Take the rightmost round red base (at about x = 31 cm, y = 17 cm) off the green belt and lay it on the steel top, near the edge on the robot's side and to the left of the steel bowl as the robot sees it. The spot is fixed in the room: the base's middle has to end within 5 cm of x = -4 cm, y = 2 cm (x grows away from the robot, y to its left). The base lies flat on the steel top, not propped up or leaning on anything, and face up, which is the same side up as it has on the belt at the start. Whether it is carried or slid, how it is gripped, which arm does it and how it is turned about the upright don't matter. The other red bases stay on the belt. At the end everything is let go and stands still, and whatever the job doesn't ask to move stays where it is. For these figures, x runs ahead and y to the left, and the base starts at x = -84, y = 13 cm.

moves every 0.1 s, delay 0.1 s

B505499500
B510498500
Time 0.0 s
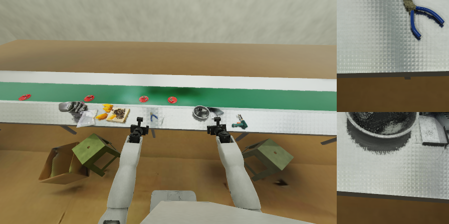C551 R596683362512561578598482499089e583652211 L444685362493562578599515498089e452652210 E500551

B514497500
B518496500
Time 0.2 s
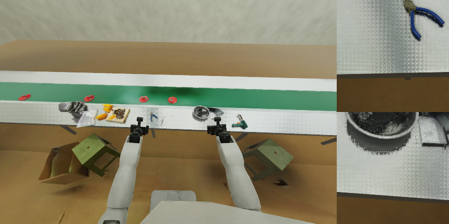C551 R596683362512561578598482499089e583652211 L444685362493562578599515498089e452652210 E500551

B519496500
B520496500
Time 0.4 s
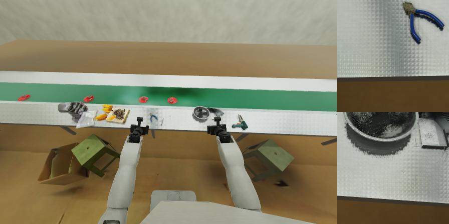C551 R596683362512561578598482499089e583652211 L444685362493562578599515498089e452652210 E500551

B520496500
B520495500
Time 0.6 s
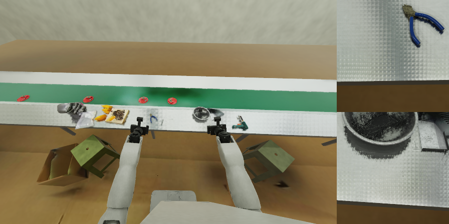C551 R596683362512561578598482499089e583652211 L444685362493562578599515498089e452652210 E500551

B520495500
B520495500
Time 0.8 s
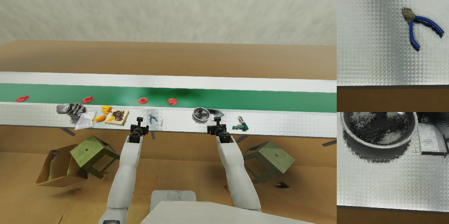C551 R596683362512561578598482499089e583652211 L444685362493562578599515498089e452652210 E500551

B520495500
B520495500
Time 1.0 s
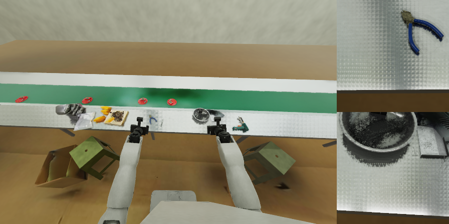C551 R596683362512561578598482499089e583652211 L444685362493562578599515498089e452652210 E500551

B520495500
B520496500
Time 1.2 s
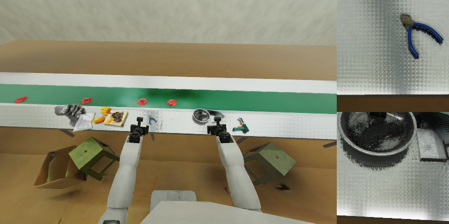C551 R596683362512561578598482499089e583652211 L444685362493562578599515498089e452652210 E500551

B520496500
B520496500
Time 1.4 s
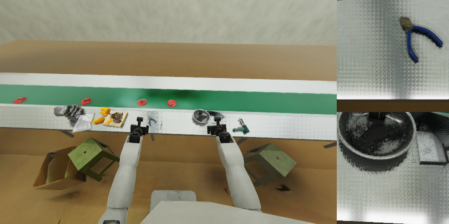C551 R596683362512561578598482499089e583652211 L444685362493562578599515498089e452652210 E500551

B520495500
B520495500
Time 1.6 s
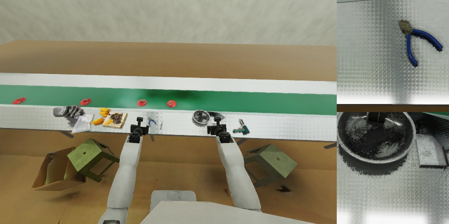C551 R596683362512561578598482499089e583652211 L444685362493562578599515498089e452652210 E500551

B520495500
B519495500
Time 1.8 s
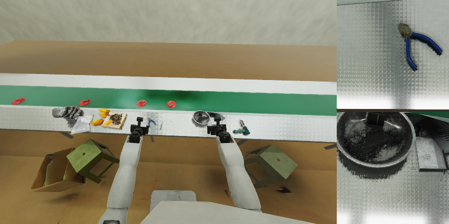C551 R596683362512561578598482499089e583652211 L444685362493562578599515498089e452652210 E500551

B519496500
B519496500
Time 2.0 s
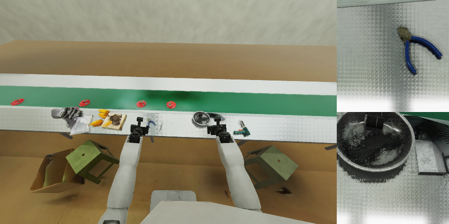C551 R596683362512561578598482499089e583652211 L444685362493562578599515498089e452652210 E500551

B520496500
B520495500
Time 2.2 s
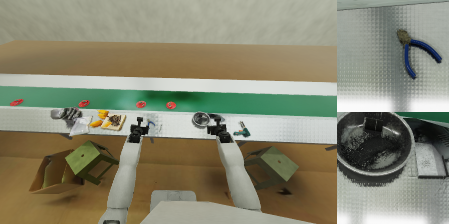C551 R596683362512561578598482499089e583652211 L444685362493562578599515498089e452652210 E500551

B520495500
B520495500
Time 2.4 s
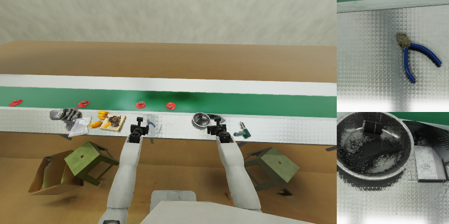C551 R596683362512561578598482499089e583652211 L444685362493562578599515498089e452652210 E500551

B520495500
B520496500
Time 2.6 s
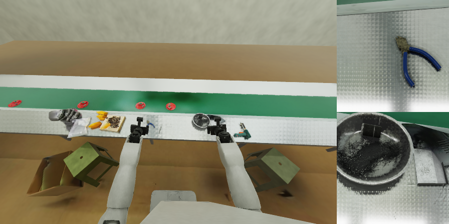C551 R596683362512561578598482499089e583652211 L444685362493562578599515498089e452652210 E500551

B520496500
B520496500
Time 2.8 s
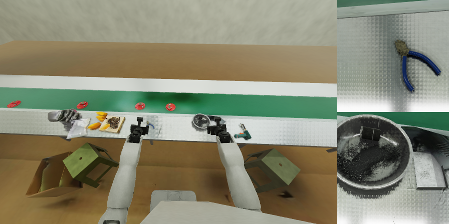C551 R596683362512561578598482499089e583652211 L444685362493562578599515498089e452652210 E500551

B520495500
B520495500
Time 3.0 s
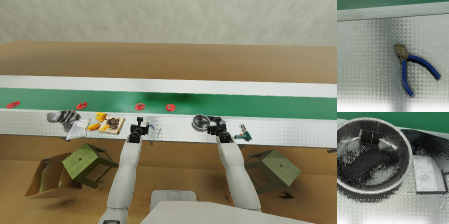C551 R596683362512561578598482499089e583652211 L444685362493562578599515498089e452652210 E500551

B520495500
B520495500
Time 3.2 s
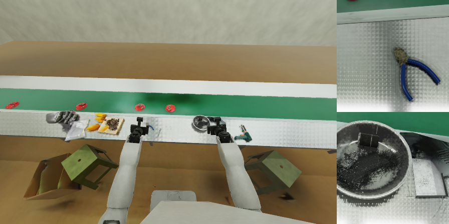C551 R596683362512561578598482499089e583652211 L444685362493562578599515498089e452652210 E500551

B520495500
B520495500
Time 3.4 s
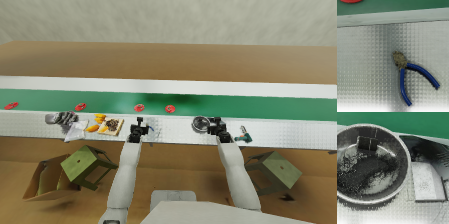C551 R596683362512561578598482499089e583652211 L444685362493562578599515498089e452652210 E500551

B519496500
B519496500
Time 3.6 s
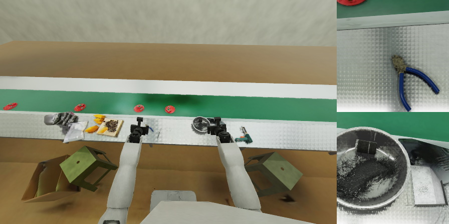C551 R596683362512561578598482499089e583652211 L444685362493562578599515498089e452652210 E500551

B519496500
B520495500
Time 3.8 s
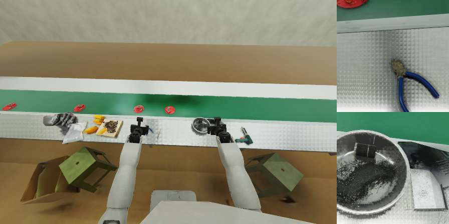C551 R596683362512561578598482499089e583652211 L444685362493562578599515498089e452652210 E500551

B520495500
B520495500
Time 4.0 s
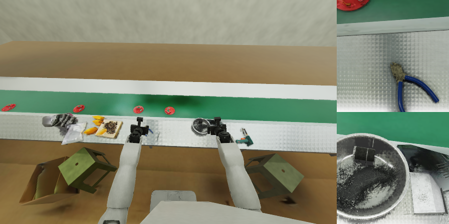C551 R596683362512561578598482499089e583652211 L444685362493562578599515498089e452652210 E500551

B520495500
B520495500
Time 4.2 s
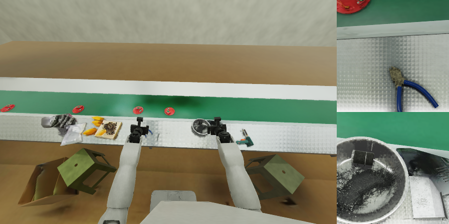C551 R596683362512561578598482499089e583652211 L444685362493562578599515498089e452652210 E500551

B520496500
B520496500
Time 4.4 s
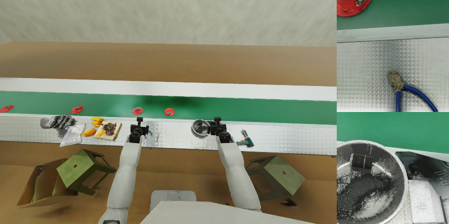C551 R596683362512561578598482499089e583652211 L444685362493562578599515498089e452652210 E500551

B520496500
B520495500
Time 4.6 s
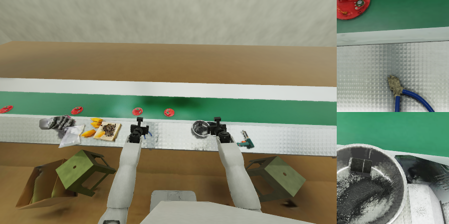C551 R596683362512561578598482499089e583652211 L444685362493562578599515498089e452652210 E500551

B520495500
B520495500
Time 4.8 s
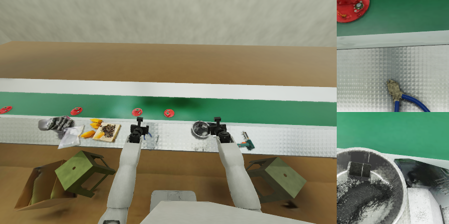C551 R596683362512561578598482499089e583652211 L444685362493562578599515498089e452652210 E500551

B520495500
B520495500
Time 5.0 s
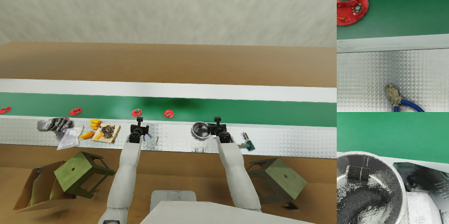C551 R596683362512561578598482499089e583652211 L444685362493562578599515498089e452652210 E500551

B520496500
B520496500
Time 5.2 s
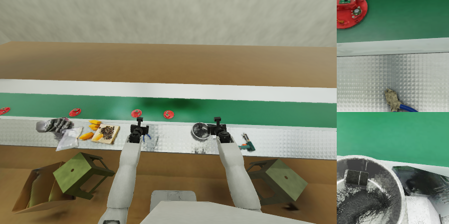C551 R596683362512561578598482499089e583652211 L444685362493562578599515498089e452652210 E500551

B519496500
B519495500
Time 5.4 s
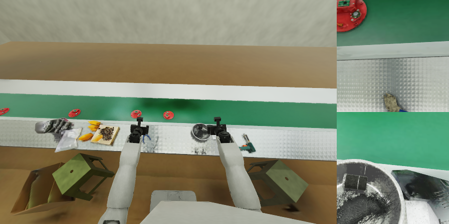C551 R596683362512561578598482499089e583652211 L444685362493562578599515498089e452652210 E500551

B519495500
B520495500
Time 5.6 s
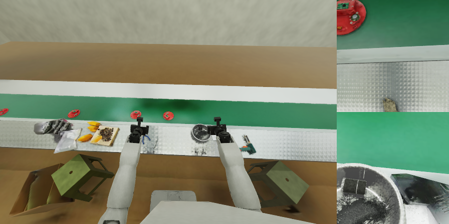C551 R596683362512561578598482499089e583652211 L444685362493562578599515498089e452652210 E500551

B520495500
B520495500
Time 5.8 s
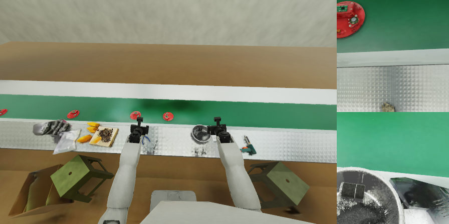C551 R596683362512561578598482499089e583652211 L444685362493562578599515498089e452652210 E500551

B520496499
B520496500
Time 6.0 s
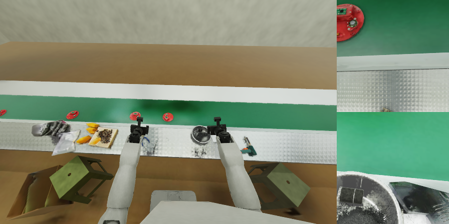C551 R596683362512561578598482499089e583652211 L444685362493562578599515498089e452652210 E500551

B520496500
B520495500
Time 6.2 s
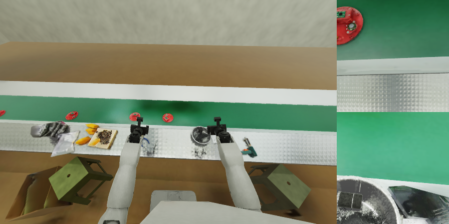C551 R596683362512561578598482499089e583652211 L444685362493562578599515498089e452652210 E500551

B520495500
B520495500
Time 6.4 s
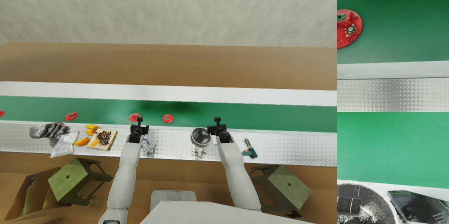C551 R596683362512561578598482499089e583652211 L444685362493562578599515498089e452652210 E500551

B520495500
B520496500
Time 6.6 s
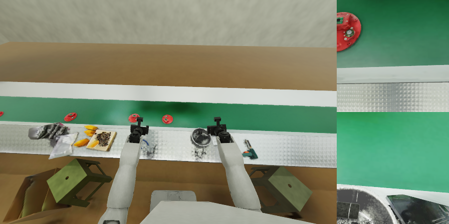C551 R596683362512561578598482499089e583652211 L444685362493562578599515498089e452652210 E500551

B520496500
B520496500
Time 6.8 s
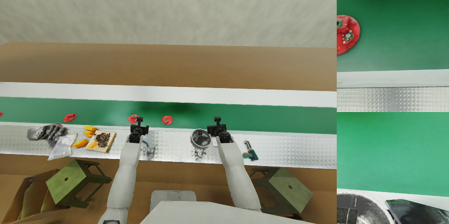C551 R596683362512561578598482499089e583652211 L444685362493562578599515498089e452652210 E500551

B520495500
B519495500
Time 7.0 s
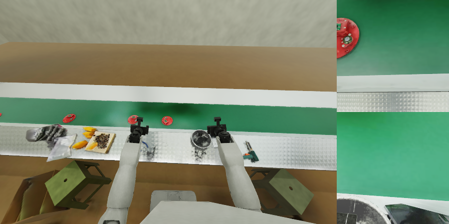C551 R596683362512561578598482499089e583652211 L444685362493562578599515498089e452652210 E500551

B519495500
B519495500
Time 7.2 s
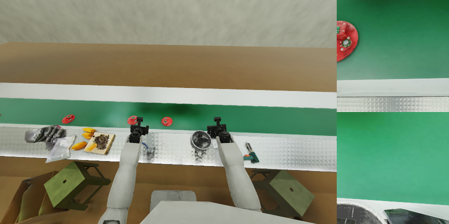C551 R596683362512561578598482499089e583652211 L444685362493562578599515498089e452652210 E500551

B520495500
B520495500
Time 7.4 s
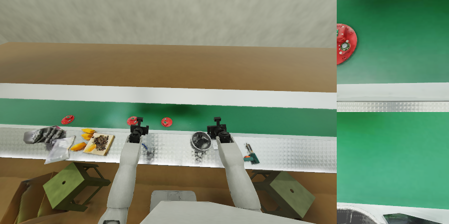C551 R596683362512561578598482499089e583652211 L444685362493562578599515498089e452652210 E500551

B520496500
B520496500
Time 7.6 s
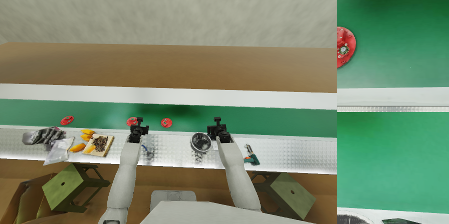C551 R596683362512561578598482499089e583652211 L444685362493562578599515498089e452652210 E500551

B520496500
B520495500
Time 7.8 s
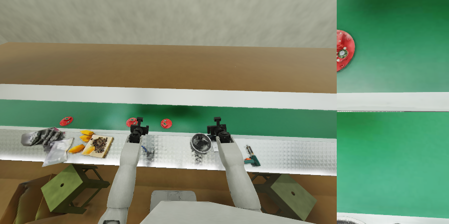C551 R596683362512561578598482499089e583652211 L444685362493562578599515498089e452652210 E500551

B520495500
B520495500
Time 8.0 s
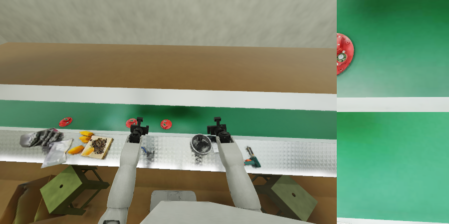C551 R596683362512561578598482499089e583652211 L444685362493562578599515498089e452652210 E500551

B520495500
B520496500
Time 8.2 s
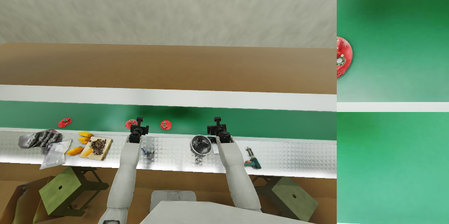C551 R596683362512561578598482499089e583652211 L444685362493562578599515498089e452652210 E500551

B520496500
B520496500
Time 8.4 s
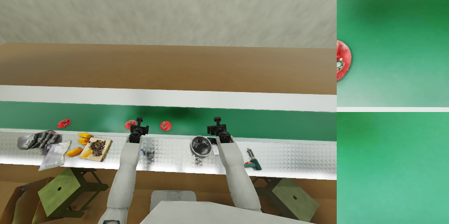C551 R596683362512561578598482499089e583652211 L444685362493562578599515498089e452652210 E500551

B520495500
B520495500
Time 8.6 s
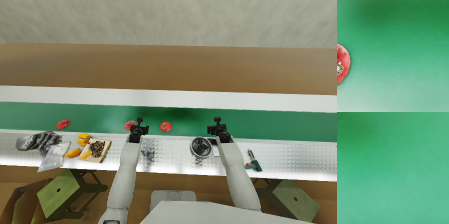C551 R596683362512561578598482499089e583652211 L444685362493562578599515498089e452652210 E500551

B520495500
B520495500
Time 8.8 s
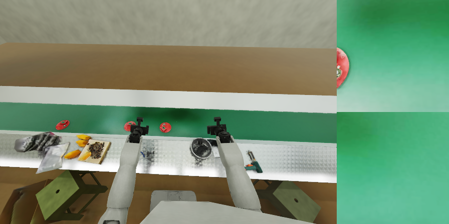C551 R596683362512561578598482499089e583652211 L444685362493562578599515498089e452652210 E500551

B519495500
B519496500
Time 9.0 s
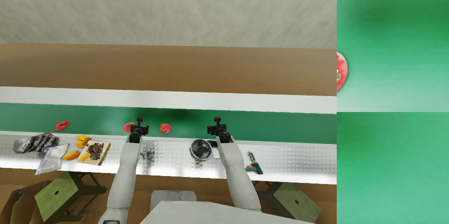C551 R596683362512561578598482499089e583652211 L444685362493562578599515498089e452652210 E500551

B519496500
B520496500
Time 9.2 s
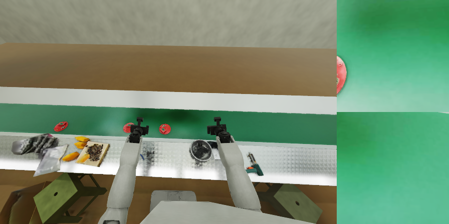C551 R596683362512561578598482499089e583652211 L444685362493562578599515498089e452652210 E500551

B520495500
B520495500
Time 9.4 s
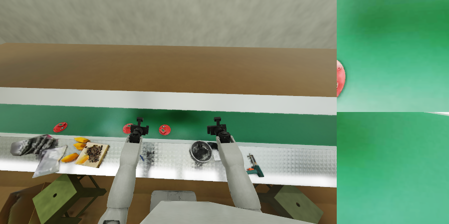C551 R596683362512561578598482499089e583652211 L444685362493562578599515498089e452652210 E500551

B520495500
B520495500
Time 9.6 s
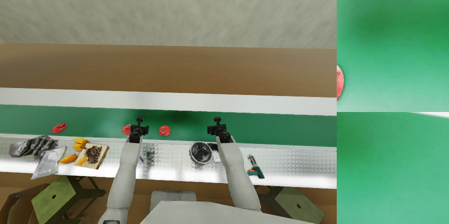C551 R596683362512561578598482499089e583652211 L444685362493562578599515498089e452652210 E500551

B520496500
B520496500
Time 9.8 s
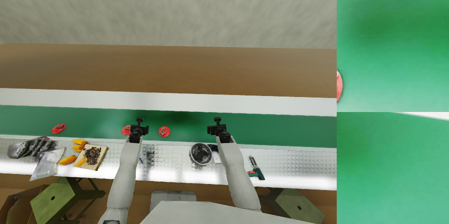C551 R596683362512561578598482499089e583652211 L444685362493562578599515498089e452652210 E500551

B520496500
B520495500
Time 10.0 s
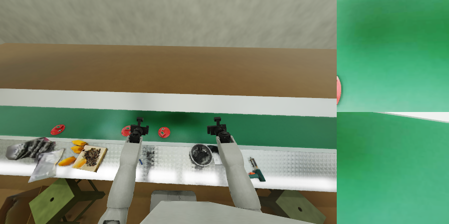C551 R596683362512561578598482499089e583652211 L444685362493562578599515498089e452652210 E500551

B520495500
B520495500
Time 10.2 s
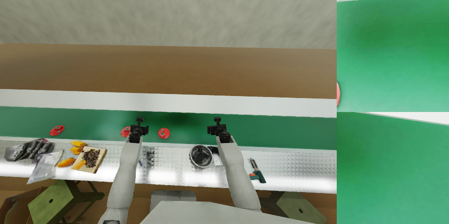C551 R596683362512561578598482499089e583652211 L444685362493562578599515498089e452652210 E500551

B520495500
B520495500
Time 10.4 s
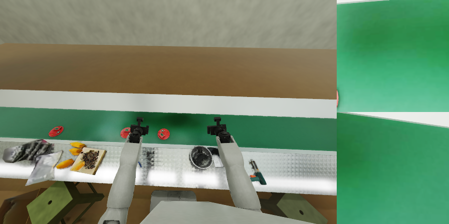C551 R596683362512561578598482499089e583652211 L444685362493562578599515498089e452652210 E500551

B520495500
B519496500
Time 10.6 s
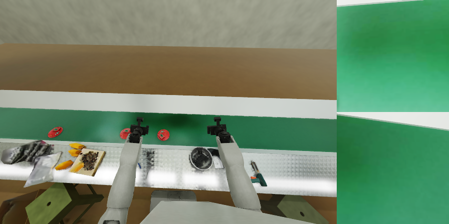C551 R596683362512561578598482499089e583652211 L444685362493562578599515498089e452652210 E500551

B519496500
B519496500
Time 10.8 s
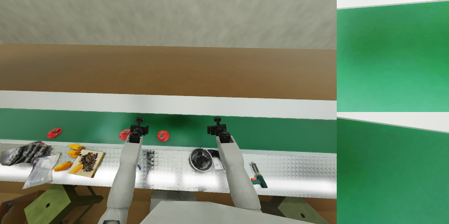C551 R596683362512561578598482499089e583652211 L444685362493562578599515498089e452652210 E500551

B520495500
B520495500
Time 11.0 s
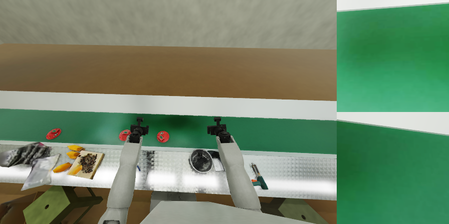C551 R596683362512561578598482499089e583652211 L444685362493562578599515498089e452652210 E500551

B520495500
B520495500
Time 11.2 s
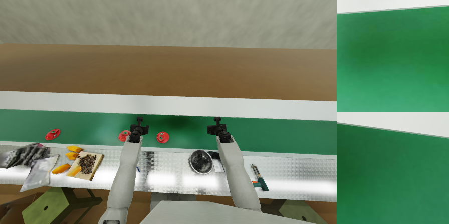C551 R596683362512561578598482499089e583652211 L444685362493562578599515498089e452652210 E500551

B515497500
B510498500
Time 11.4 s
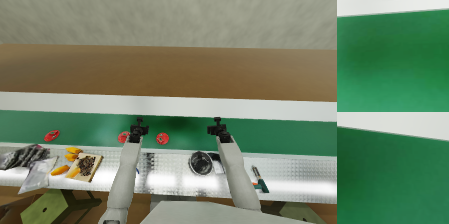C551 R596683362512561578598482499089e583652211 L444685362493562578599515498089e452652210 E500551

B506498500
hold
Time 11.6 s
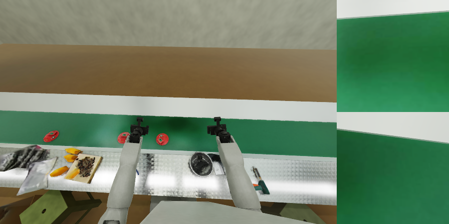C551 R596683362512561578598482499089e583652211 L444685362493562578599515498089e452652210 E500551

hold
hold
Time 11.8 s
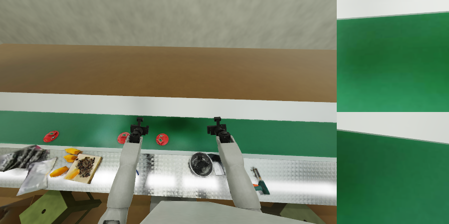C551 R596683362512561578598482499089e583652211 L444685362493562578599515498089e452652210 E500551

hold
L503503500499505502487
L506506499498509504487
L509510499495518509493
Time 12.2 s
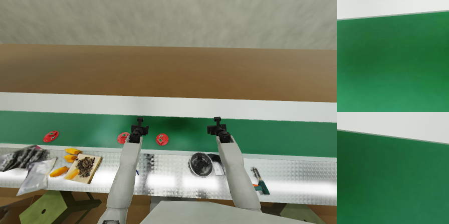C551 R596683362512561578598482499089e583652211 L445685362494562578599515496083e451652210 E500551

L510514499494524513500
L511517498493529516500e434484516
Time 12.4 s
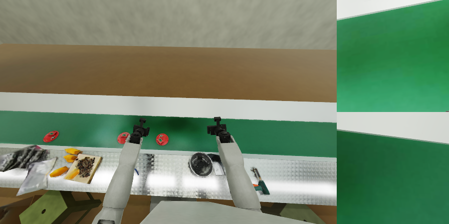C551 R596683362512561578598482499089e583652211 L450689360502565576596520481075e443651211 E500551

L509516500493531517500e432479524
L511518500492534518500e434475531
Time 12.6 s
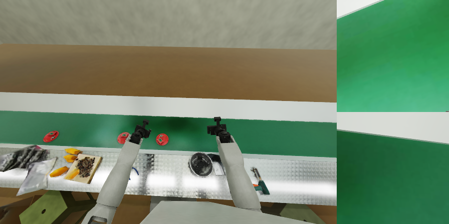C551 R596683362512561578598482499089e583652211 L453692360509569572590526464075e433649213 E500551

L512519500491536519500e438472538
L512519501491536519500e444471544
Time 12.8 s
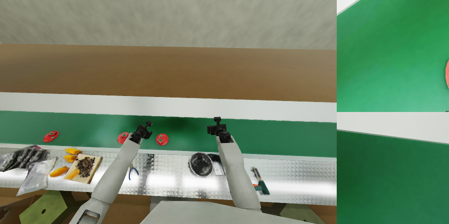C551 R596683362512561578598482499089e583652211 L456695359515572568582530451075e426646216 E500551

L509517502492536519500e453470548
L507515505493534518500e464472549
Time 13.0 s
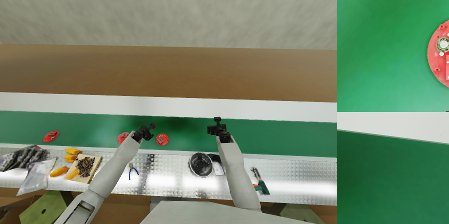C551 R596683362512561578598482499089e583652211 L462701357523579557560534428075e415641224 E500551

L506512507494532517500e477476548
L510512507493532517500e487480547
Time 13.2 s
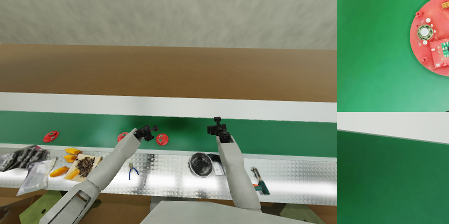C551 R596683362512561578598482499089e583652211 L464704356526584547539536415075e409636232 E500551

L513512506493532516500e496483547
L516513507493533515500e503485547
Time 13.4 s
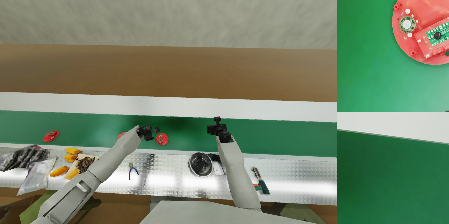C551 R596683362512561578598482499089e583652211 L467708355525589537517534407075e407633240 E500551

L516513507493533515500e509486546
L516513508494532515500e515488545
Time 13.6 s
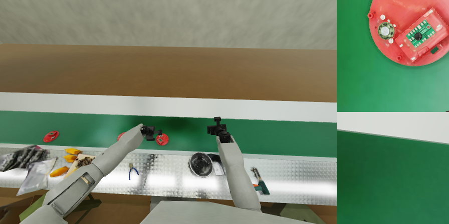C551 R596683362512561578598482499089e583652211 L469711355525592529499531405075e407631246 E500551

L520511508494532515500
L522511508494531514500
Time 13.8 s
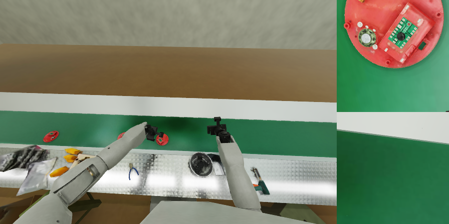C551 R596683362512561578598482499089e583652211 L472716354518597517469522407075e411629255 E500551

L523510508494529513500
L520509507494525511500
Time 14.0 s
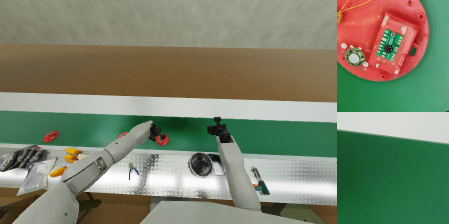C551 R596683362512561578598482499089e583652211 L475719354513599510452515413075e414627261 E500551

L519508506495522509500
L513504506497514506500
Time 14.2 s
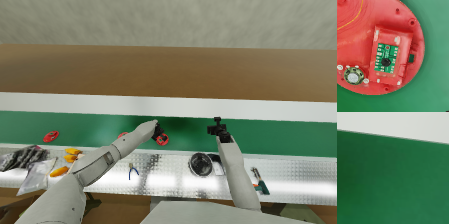C551 R596683362512561578598482499089e583652211 L479722354504600502433505426075e421626268 E500551

L507501504499508504500
L503499503500503501500
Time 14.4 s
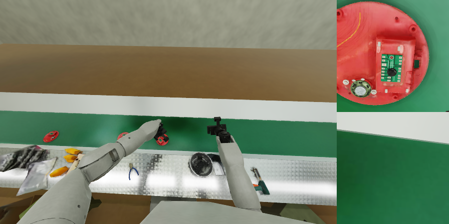C551 R596683362512561578598482499089e583652211 L482723354501600500427501432075e425626271 E500551

L498500502
L497500501
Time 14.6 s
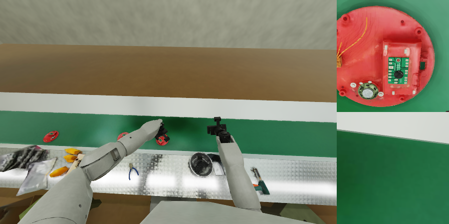C551 R596683362512561578598482499089e583652211 L484723355501600500425501433075e426626272 E500551

L498499501
hold
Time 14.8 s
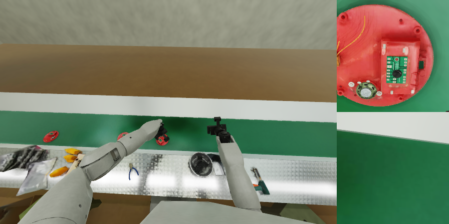C551 R596683362512561578598482499089e583652211 L483723355501600500426500433075e426626272 E500551

hold
hold
hold
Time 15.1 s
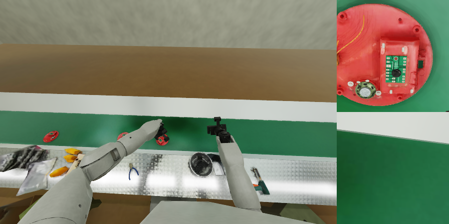C551 R596683362512561578598482499089e583652211 L483723355500600500426500433075e426626272 E500551

L500504500
L500508500
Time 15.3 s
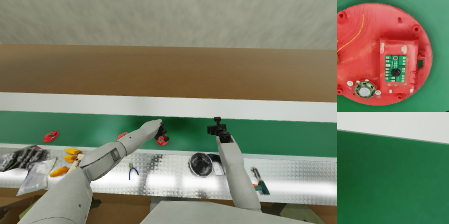C551 R596683362512561578598482499089e583652211 L483723355500600500426500433075e426626272 E500551

L500515499500501500500
L501521497
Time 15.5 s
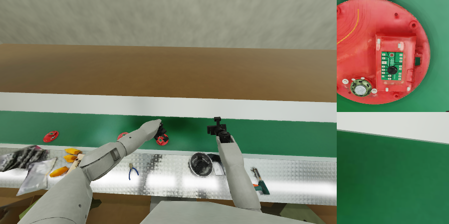C551 R596683362512561578598482499089e583652211 L481724355500600500426500433075e426626272 E500551

L504525496
L505526496500502500500
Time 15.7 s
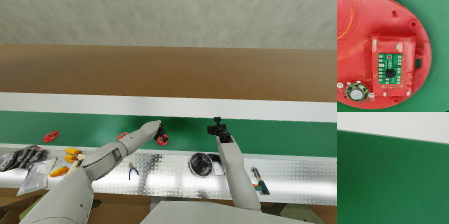C551 R596683362512561578598482499089e583652211 L480728356500600501425500433075e428627272 E500551

L504525495
L504523496
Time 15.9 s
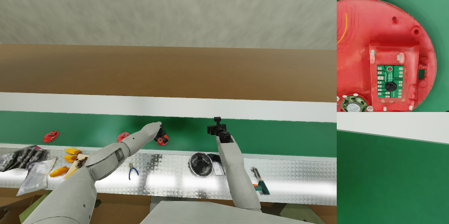C551 R596683362512561578598482499089e583652211 L480733355500600501425500434075e431628272 E500551

L503520498
L504518498
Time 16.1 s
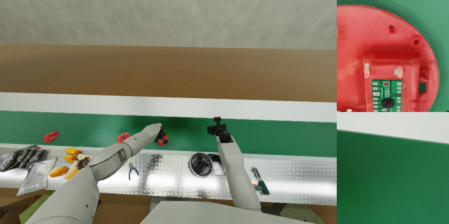C551 R596683362512561578598482499089e583652211 L480737355500600501424500434075e433629273 E500551

L504513498499501500484
L504510498499501500484
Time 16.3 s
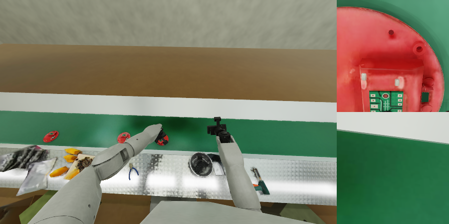C551 R596683362512561578598482499089e583652211 L480740355499600501424500435071e436629273 E500551

L504506499500500500492
L503504499
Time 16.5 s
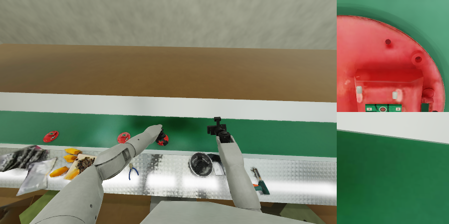C551 R596683362512561578598482499089e583652211 L481742354499600500424499435058e437630273 E500551

L503502499
L502501499
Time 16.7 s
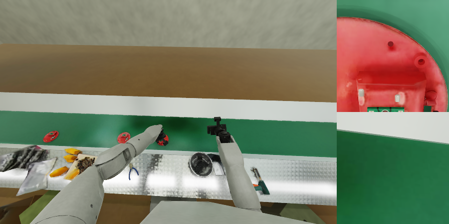C551 R596683362512561578598482499089e583652211 L481742354500600500424500435059e438630273 E500551

L502501500
L502501500
L503501499
L502500499
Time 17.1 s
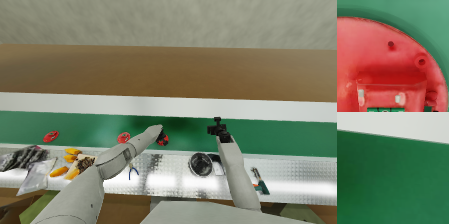C551 R596683362512561578598482499089e583652211 L481743354499600500424500435059e438630273 E500551

hold
hold
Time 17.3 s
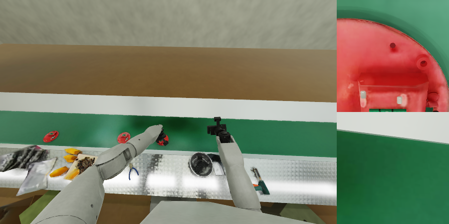C551 R596683362512561578598482499089e583652211 L481743354499600500424500435059e438630273 E500551

L499501500500500500460
L499501500500500500460
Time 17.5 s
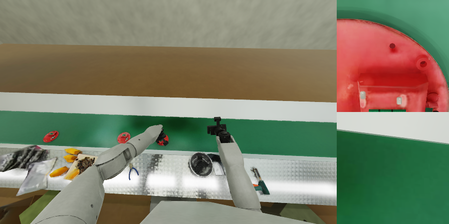C551 R596683362512561578598482499089e583652211 L481743354499600500424500435052e438630273 E500551

L500500500500500500460
L501500500500500500462
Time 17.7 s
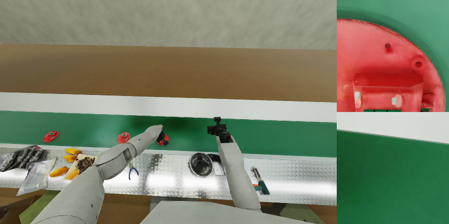C551 R596683362512561578598482499089e583652211 L481743354499600500424500435039e438630273 E500551

L500500500500500500462
L500500500500500500462
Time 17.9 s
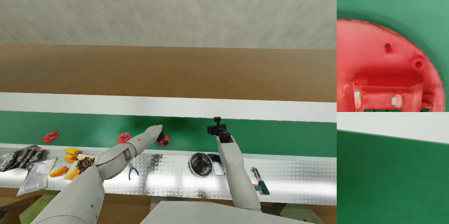C551 R596683362512561578598482499089e583652211 L481743354499600500424500435039e438630273 E500551

L500495500
L500491500
L501483499
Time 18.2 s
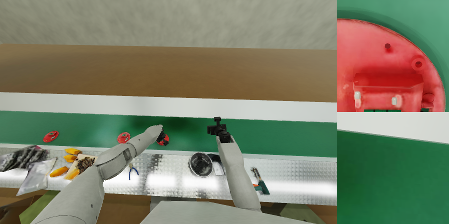C551 R596683362512561578598482499089e583652211 L482742354499600500424500435039e438630273 E500551

L498478499
L497478496
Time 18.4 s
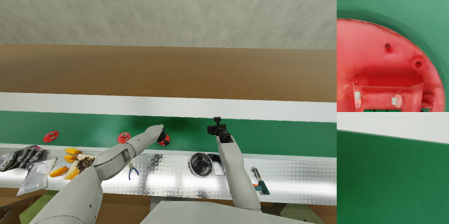C551 R596683362512561578598482499089e583652211 L483739353499600500423499436039e435630272 E500551

L498479495
L500485496
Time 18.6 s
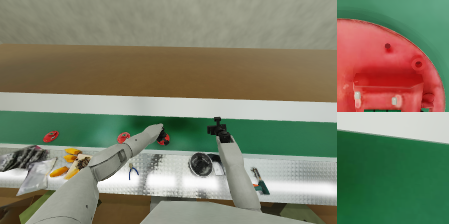C551 R596683362512561578598482499089e583652211 L483735352499600500423499436039e432629272 E500551

L501492496
L499496498
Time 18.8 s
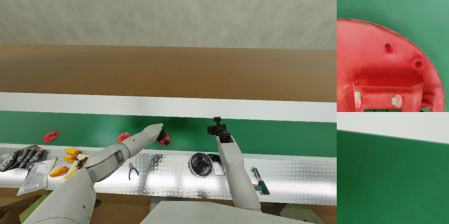C551 R596683362512561578598482499089e583652211 L483732351499600501423500436039e429628271 E500551

L499498499
L498499501
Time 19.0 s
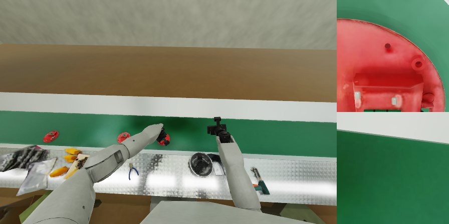C551 R596683362512561578598482499089e583652211 L484732351499600500423500436039e429628271 E500551

L498499502
L499499502
L499498501
L499498501
hold
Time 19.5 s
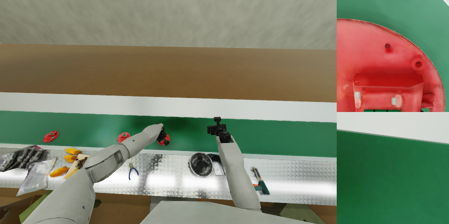C551 R596683362512561578598482499089e583652211 L484732351499600500423500436039e429628271 E500551

hold
hold
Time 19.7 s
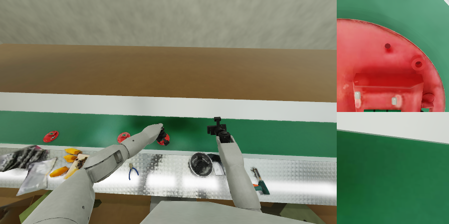C551 R596683362512561578598482499089e583652211 L483732351499600500424500436039e428628271 E500551

hold
L506500489
L511500478
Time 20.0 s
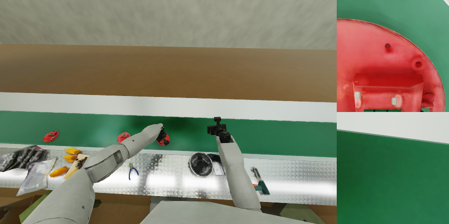C551 R596683362512561578598482499089e583652211 L483731351499600500424500435039e428628270 E500551

L520502456
L524503441
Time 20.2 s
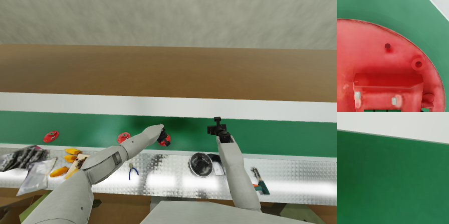C551 R596683362512561578598482499089e583652211 L486730347500600501425501434039e426629268 E500551

L527505432
L526505431
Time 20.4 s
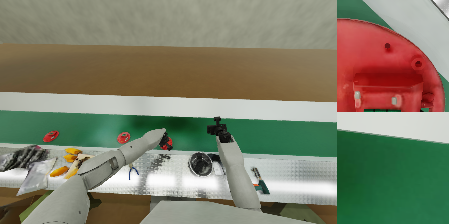C551 R596683362512561578598482499089e583652211 L491730335500600501425501434039e423631263 E500551

L526503435
L526501437
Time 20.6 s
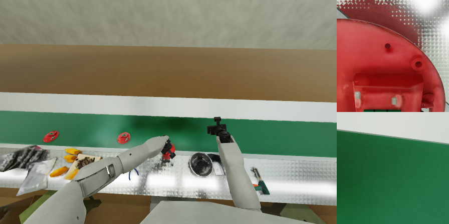C551 R596683362512561578598482499089e583652211 L497731322500600500425500434039e421633257 E500551

L527501437
L528501437
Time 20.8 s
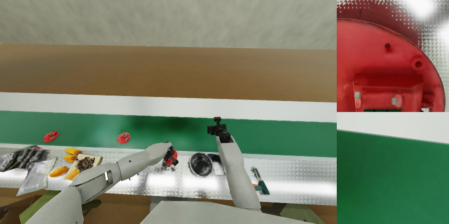C551 R596683362512561578598482499089e583652211 L501731310499600500425500434039e420635252 E500551

L528503436
L528505434
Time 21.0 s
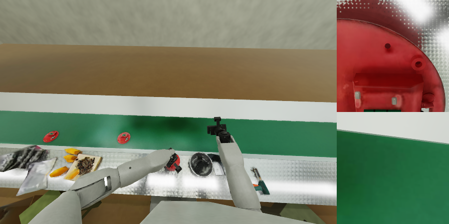C551 R596683362512561578598482499089e583652211 L507731299499600501425500434039e419637248 E500551

L529509436
L530511438
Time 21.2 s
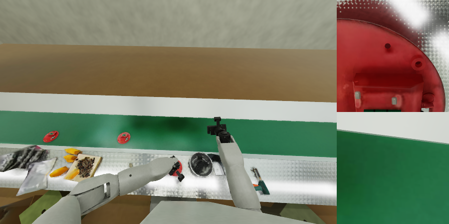C551 R596683362512561578598482499089e583652211 L509732289499600501425499434039e419638244 E500551

L528512448
L524512456
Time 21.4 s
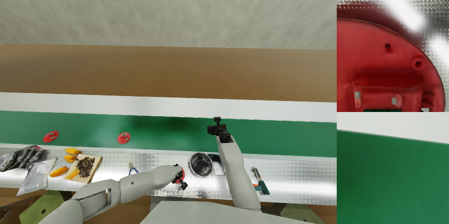C551 R596683362512561578598482499089e583652211 L515735275498600500424499435039e422641238 E500551

L515513473
L509513485e509506487
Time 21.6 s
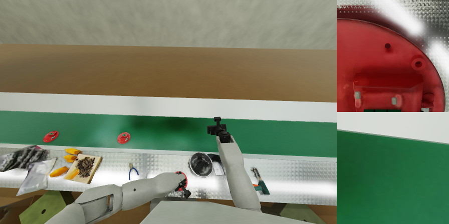C551 R596683362512561578598482499089e583652211 L519738265499600499424498435039e424643235 E500551

L503511498e507504492
L502509500
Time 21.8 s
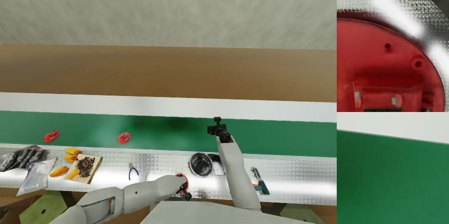C551 R596683362512561578598482499089e583652211 L520740264499600499424499435039e425644233 E500551

L503507498
L503506499
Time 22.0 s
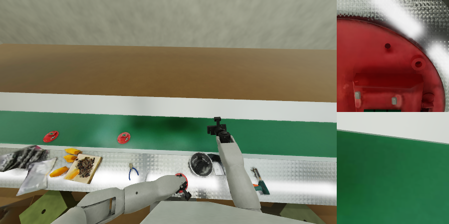C551 R596683362512561578598482499089e583652211 L520742264499600500424499435039e426644232 E500551

L503505498
L500505498
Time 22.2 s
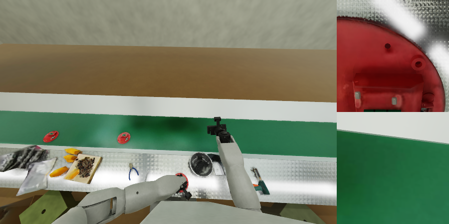C551 R596683362512561578598482499089e583652211 L521742265499600500424499435039e427645232 E500551

L499504498
L499504498
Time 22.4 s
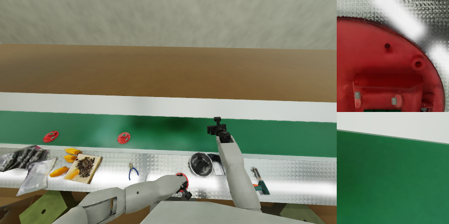C551 R596683362512561578598482499089e583652211 L521742265499600500424500435039e427645232 E500551

L499504498
L499504498
L499503499
L499503499
L499503499
L499503499
L499503499
L499503499
L499503500
L499503500
L499503499
L499503499500500500522
L499503499500500500522
L498503499500500500521
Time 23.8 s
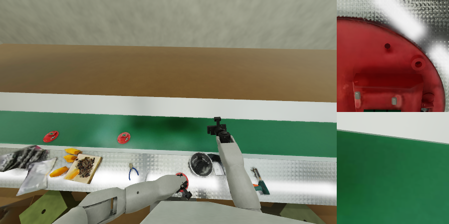C551 R596683362512561578598482499089e583652211 L521743266500600501424500435048e427645232 E500551

hold
L500500498
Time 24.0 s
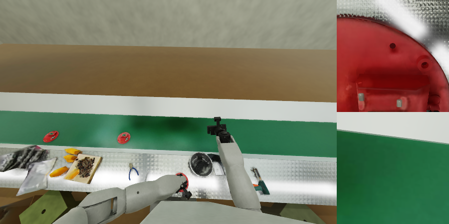C551 R596683362512561578598482499089e583652211 L521743266500600501424501435059e427645232 E500551

hold
hold
L500495499500501500516
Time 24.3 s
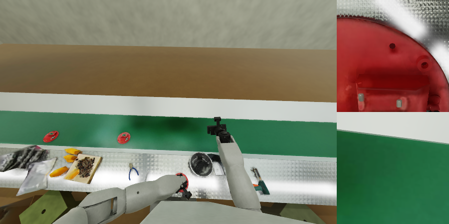C551 R596683362512561578598482499089e583652211 L521743266500600501424500435060e427645232 E500551

L500490499500501500516
L501479501500500499510
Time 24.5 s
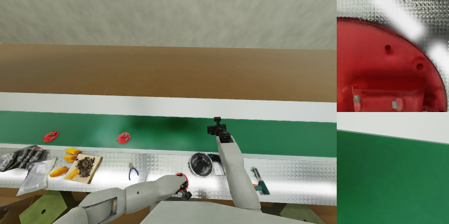C551 R596683362512561578598482499089e583652211 L521743264499600500424499435070e427645232 E500551

L501471504
L500466505
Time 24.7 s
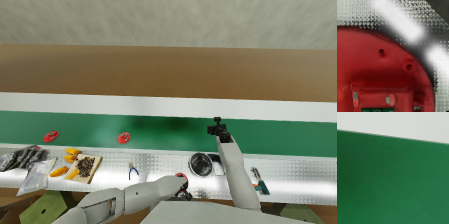C551 R596683362512561578598482499089e583652211 L521739263500600498424499436076e426644232 E500551

L500464507
L500465507
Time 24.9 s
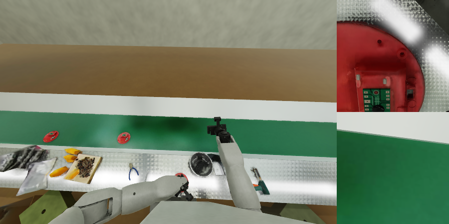C551 R596683362512561578598482499089e583652211 L521732262499600498424498436076e423643233 E500551

L500468507
L499478506
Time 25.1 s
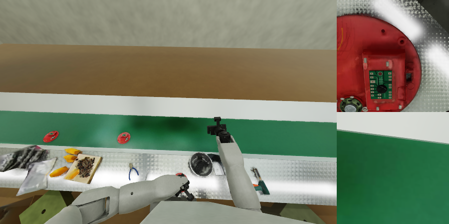C551 R596683362512561578598482499089e583652211 L521726262500600498423498436076e421642234 E500551

L500487506
L500494505
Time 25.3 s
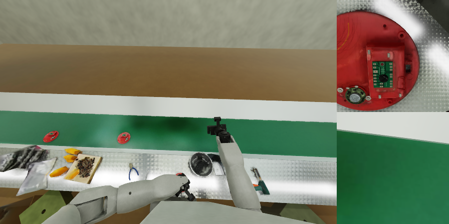C551 R596683362512561578598482499089e583652211 L522722262500600498423499436076e420642235 E500551

L500497505
L499498505
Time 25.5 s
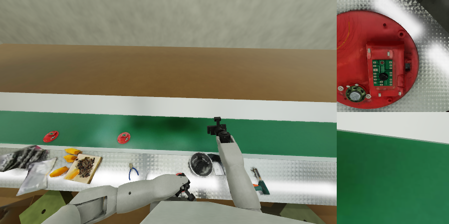C551 R596683362512561578598482499089e583652211 L522722262500600498423499436076e420641235 E500551

L499498505
L500498503
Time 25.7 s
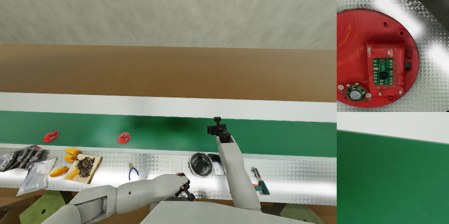C551 R596683362512561578598482499089e583652211 L521722263500600499423499436076e420641235 E500551

L500499502
hold
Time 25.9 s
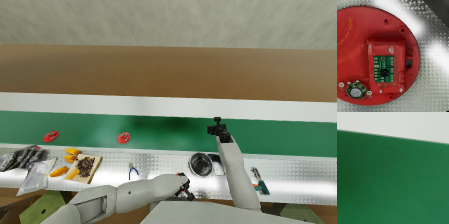C551 R596683362512561578598482499089e583652211 L521721263500600499424499436076e420641235 E500551

hold
hold
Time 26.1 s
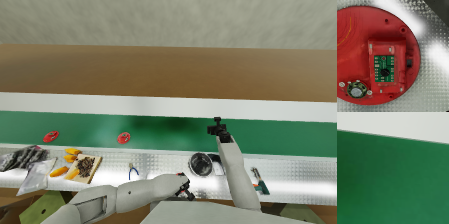C551 R596683362512561578598482499089e583652211 L521721263500600499424499436076e420641235 E500551

hold
hold
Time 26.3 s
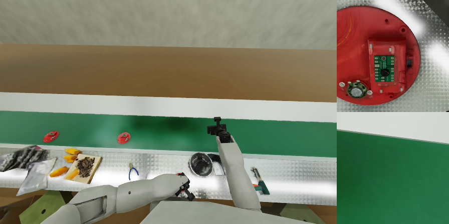C551 R596683362512561578598482499089e583652211 L521721263500600499424499436076e420641235 E500551

hold
hold
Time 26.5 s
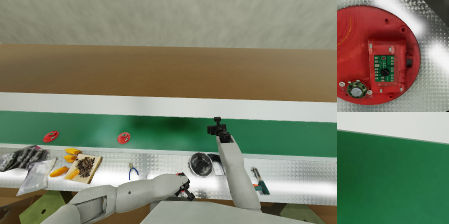C551 R596683362512561578598482499089e583652211 L521721263500600499424499436076e420641235 E500551

hold
hold
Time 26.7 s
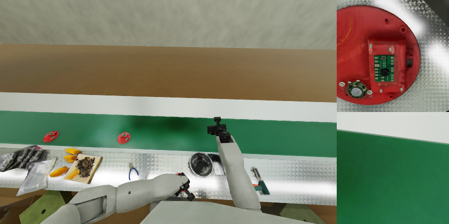C551 R596683362512561578598482499089e583652211 L521721263500600499424499436076e420641235 E500551

hold
hold
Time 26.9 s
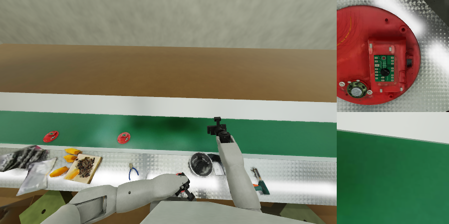C551 R596683362512561578598482499089e583652211 L521721263500600499424499436076e420641235 E500551

hold
hold
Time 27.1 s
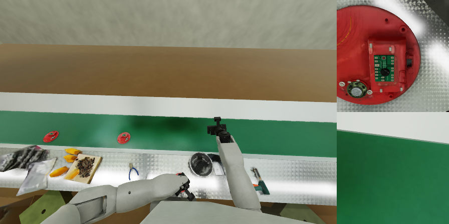C551 R596683362512561578598482499089e583652211 L521721263500600499424499436076e420641235 E500551

done
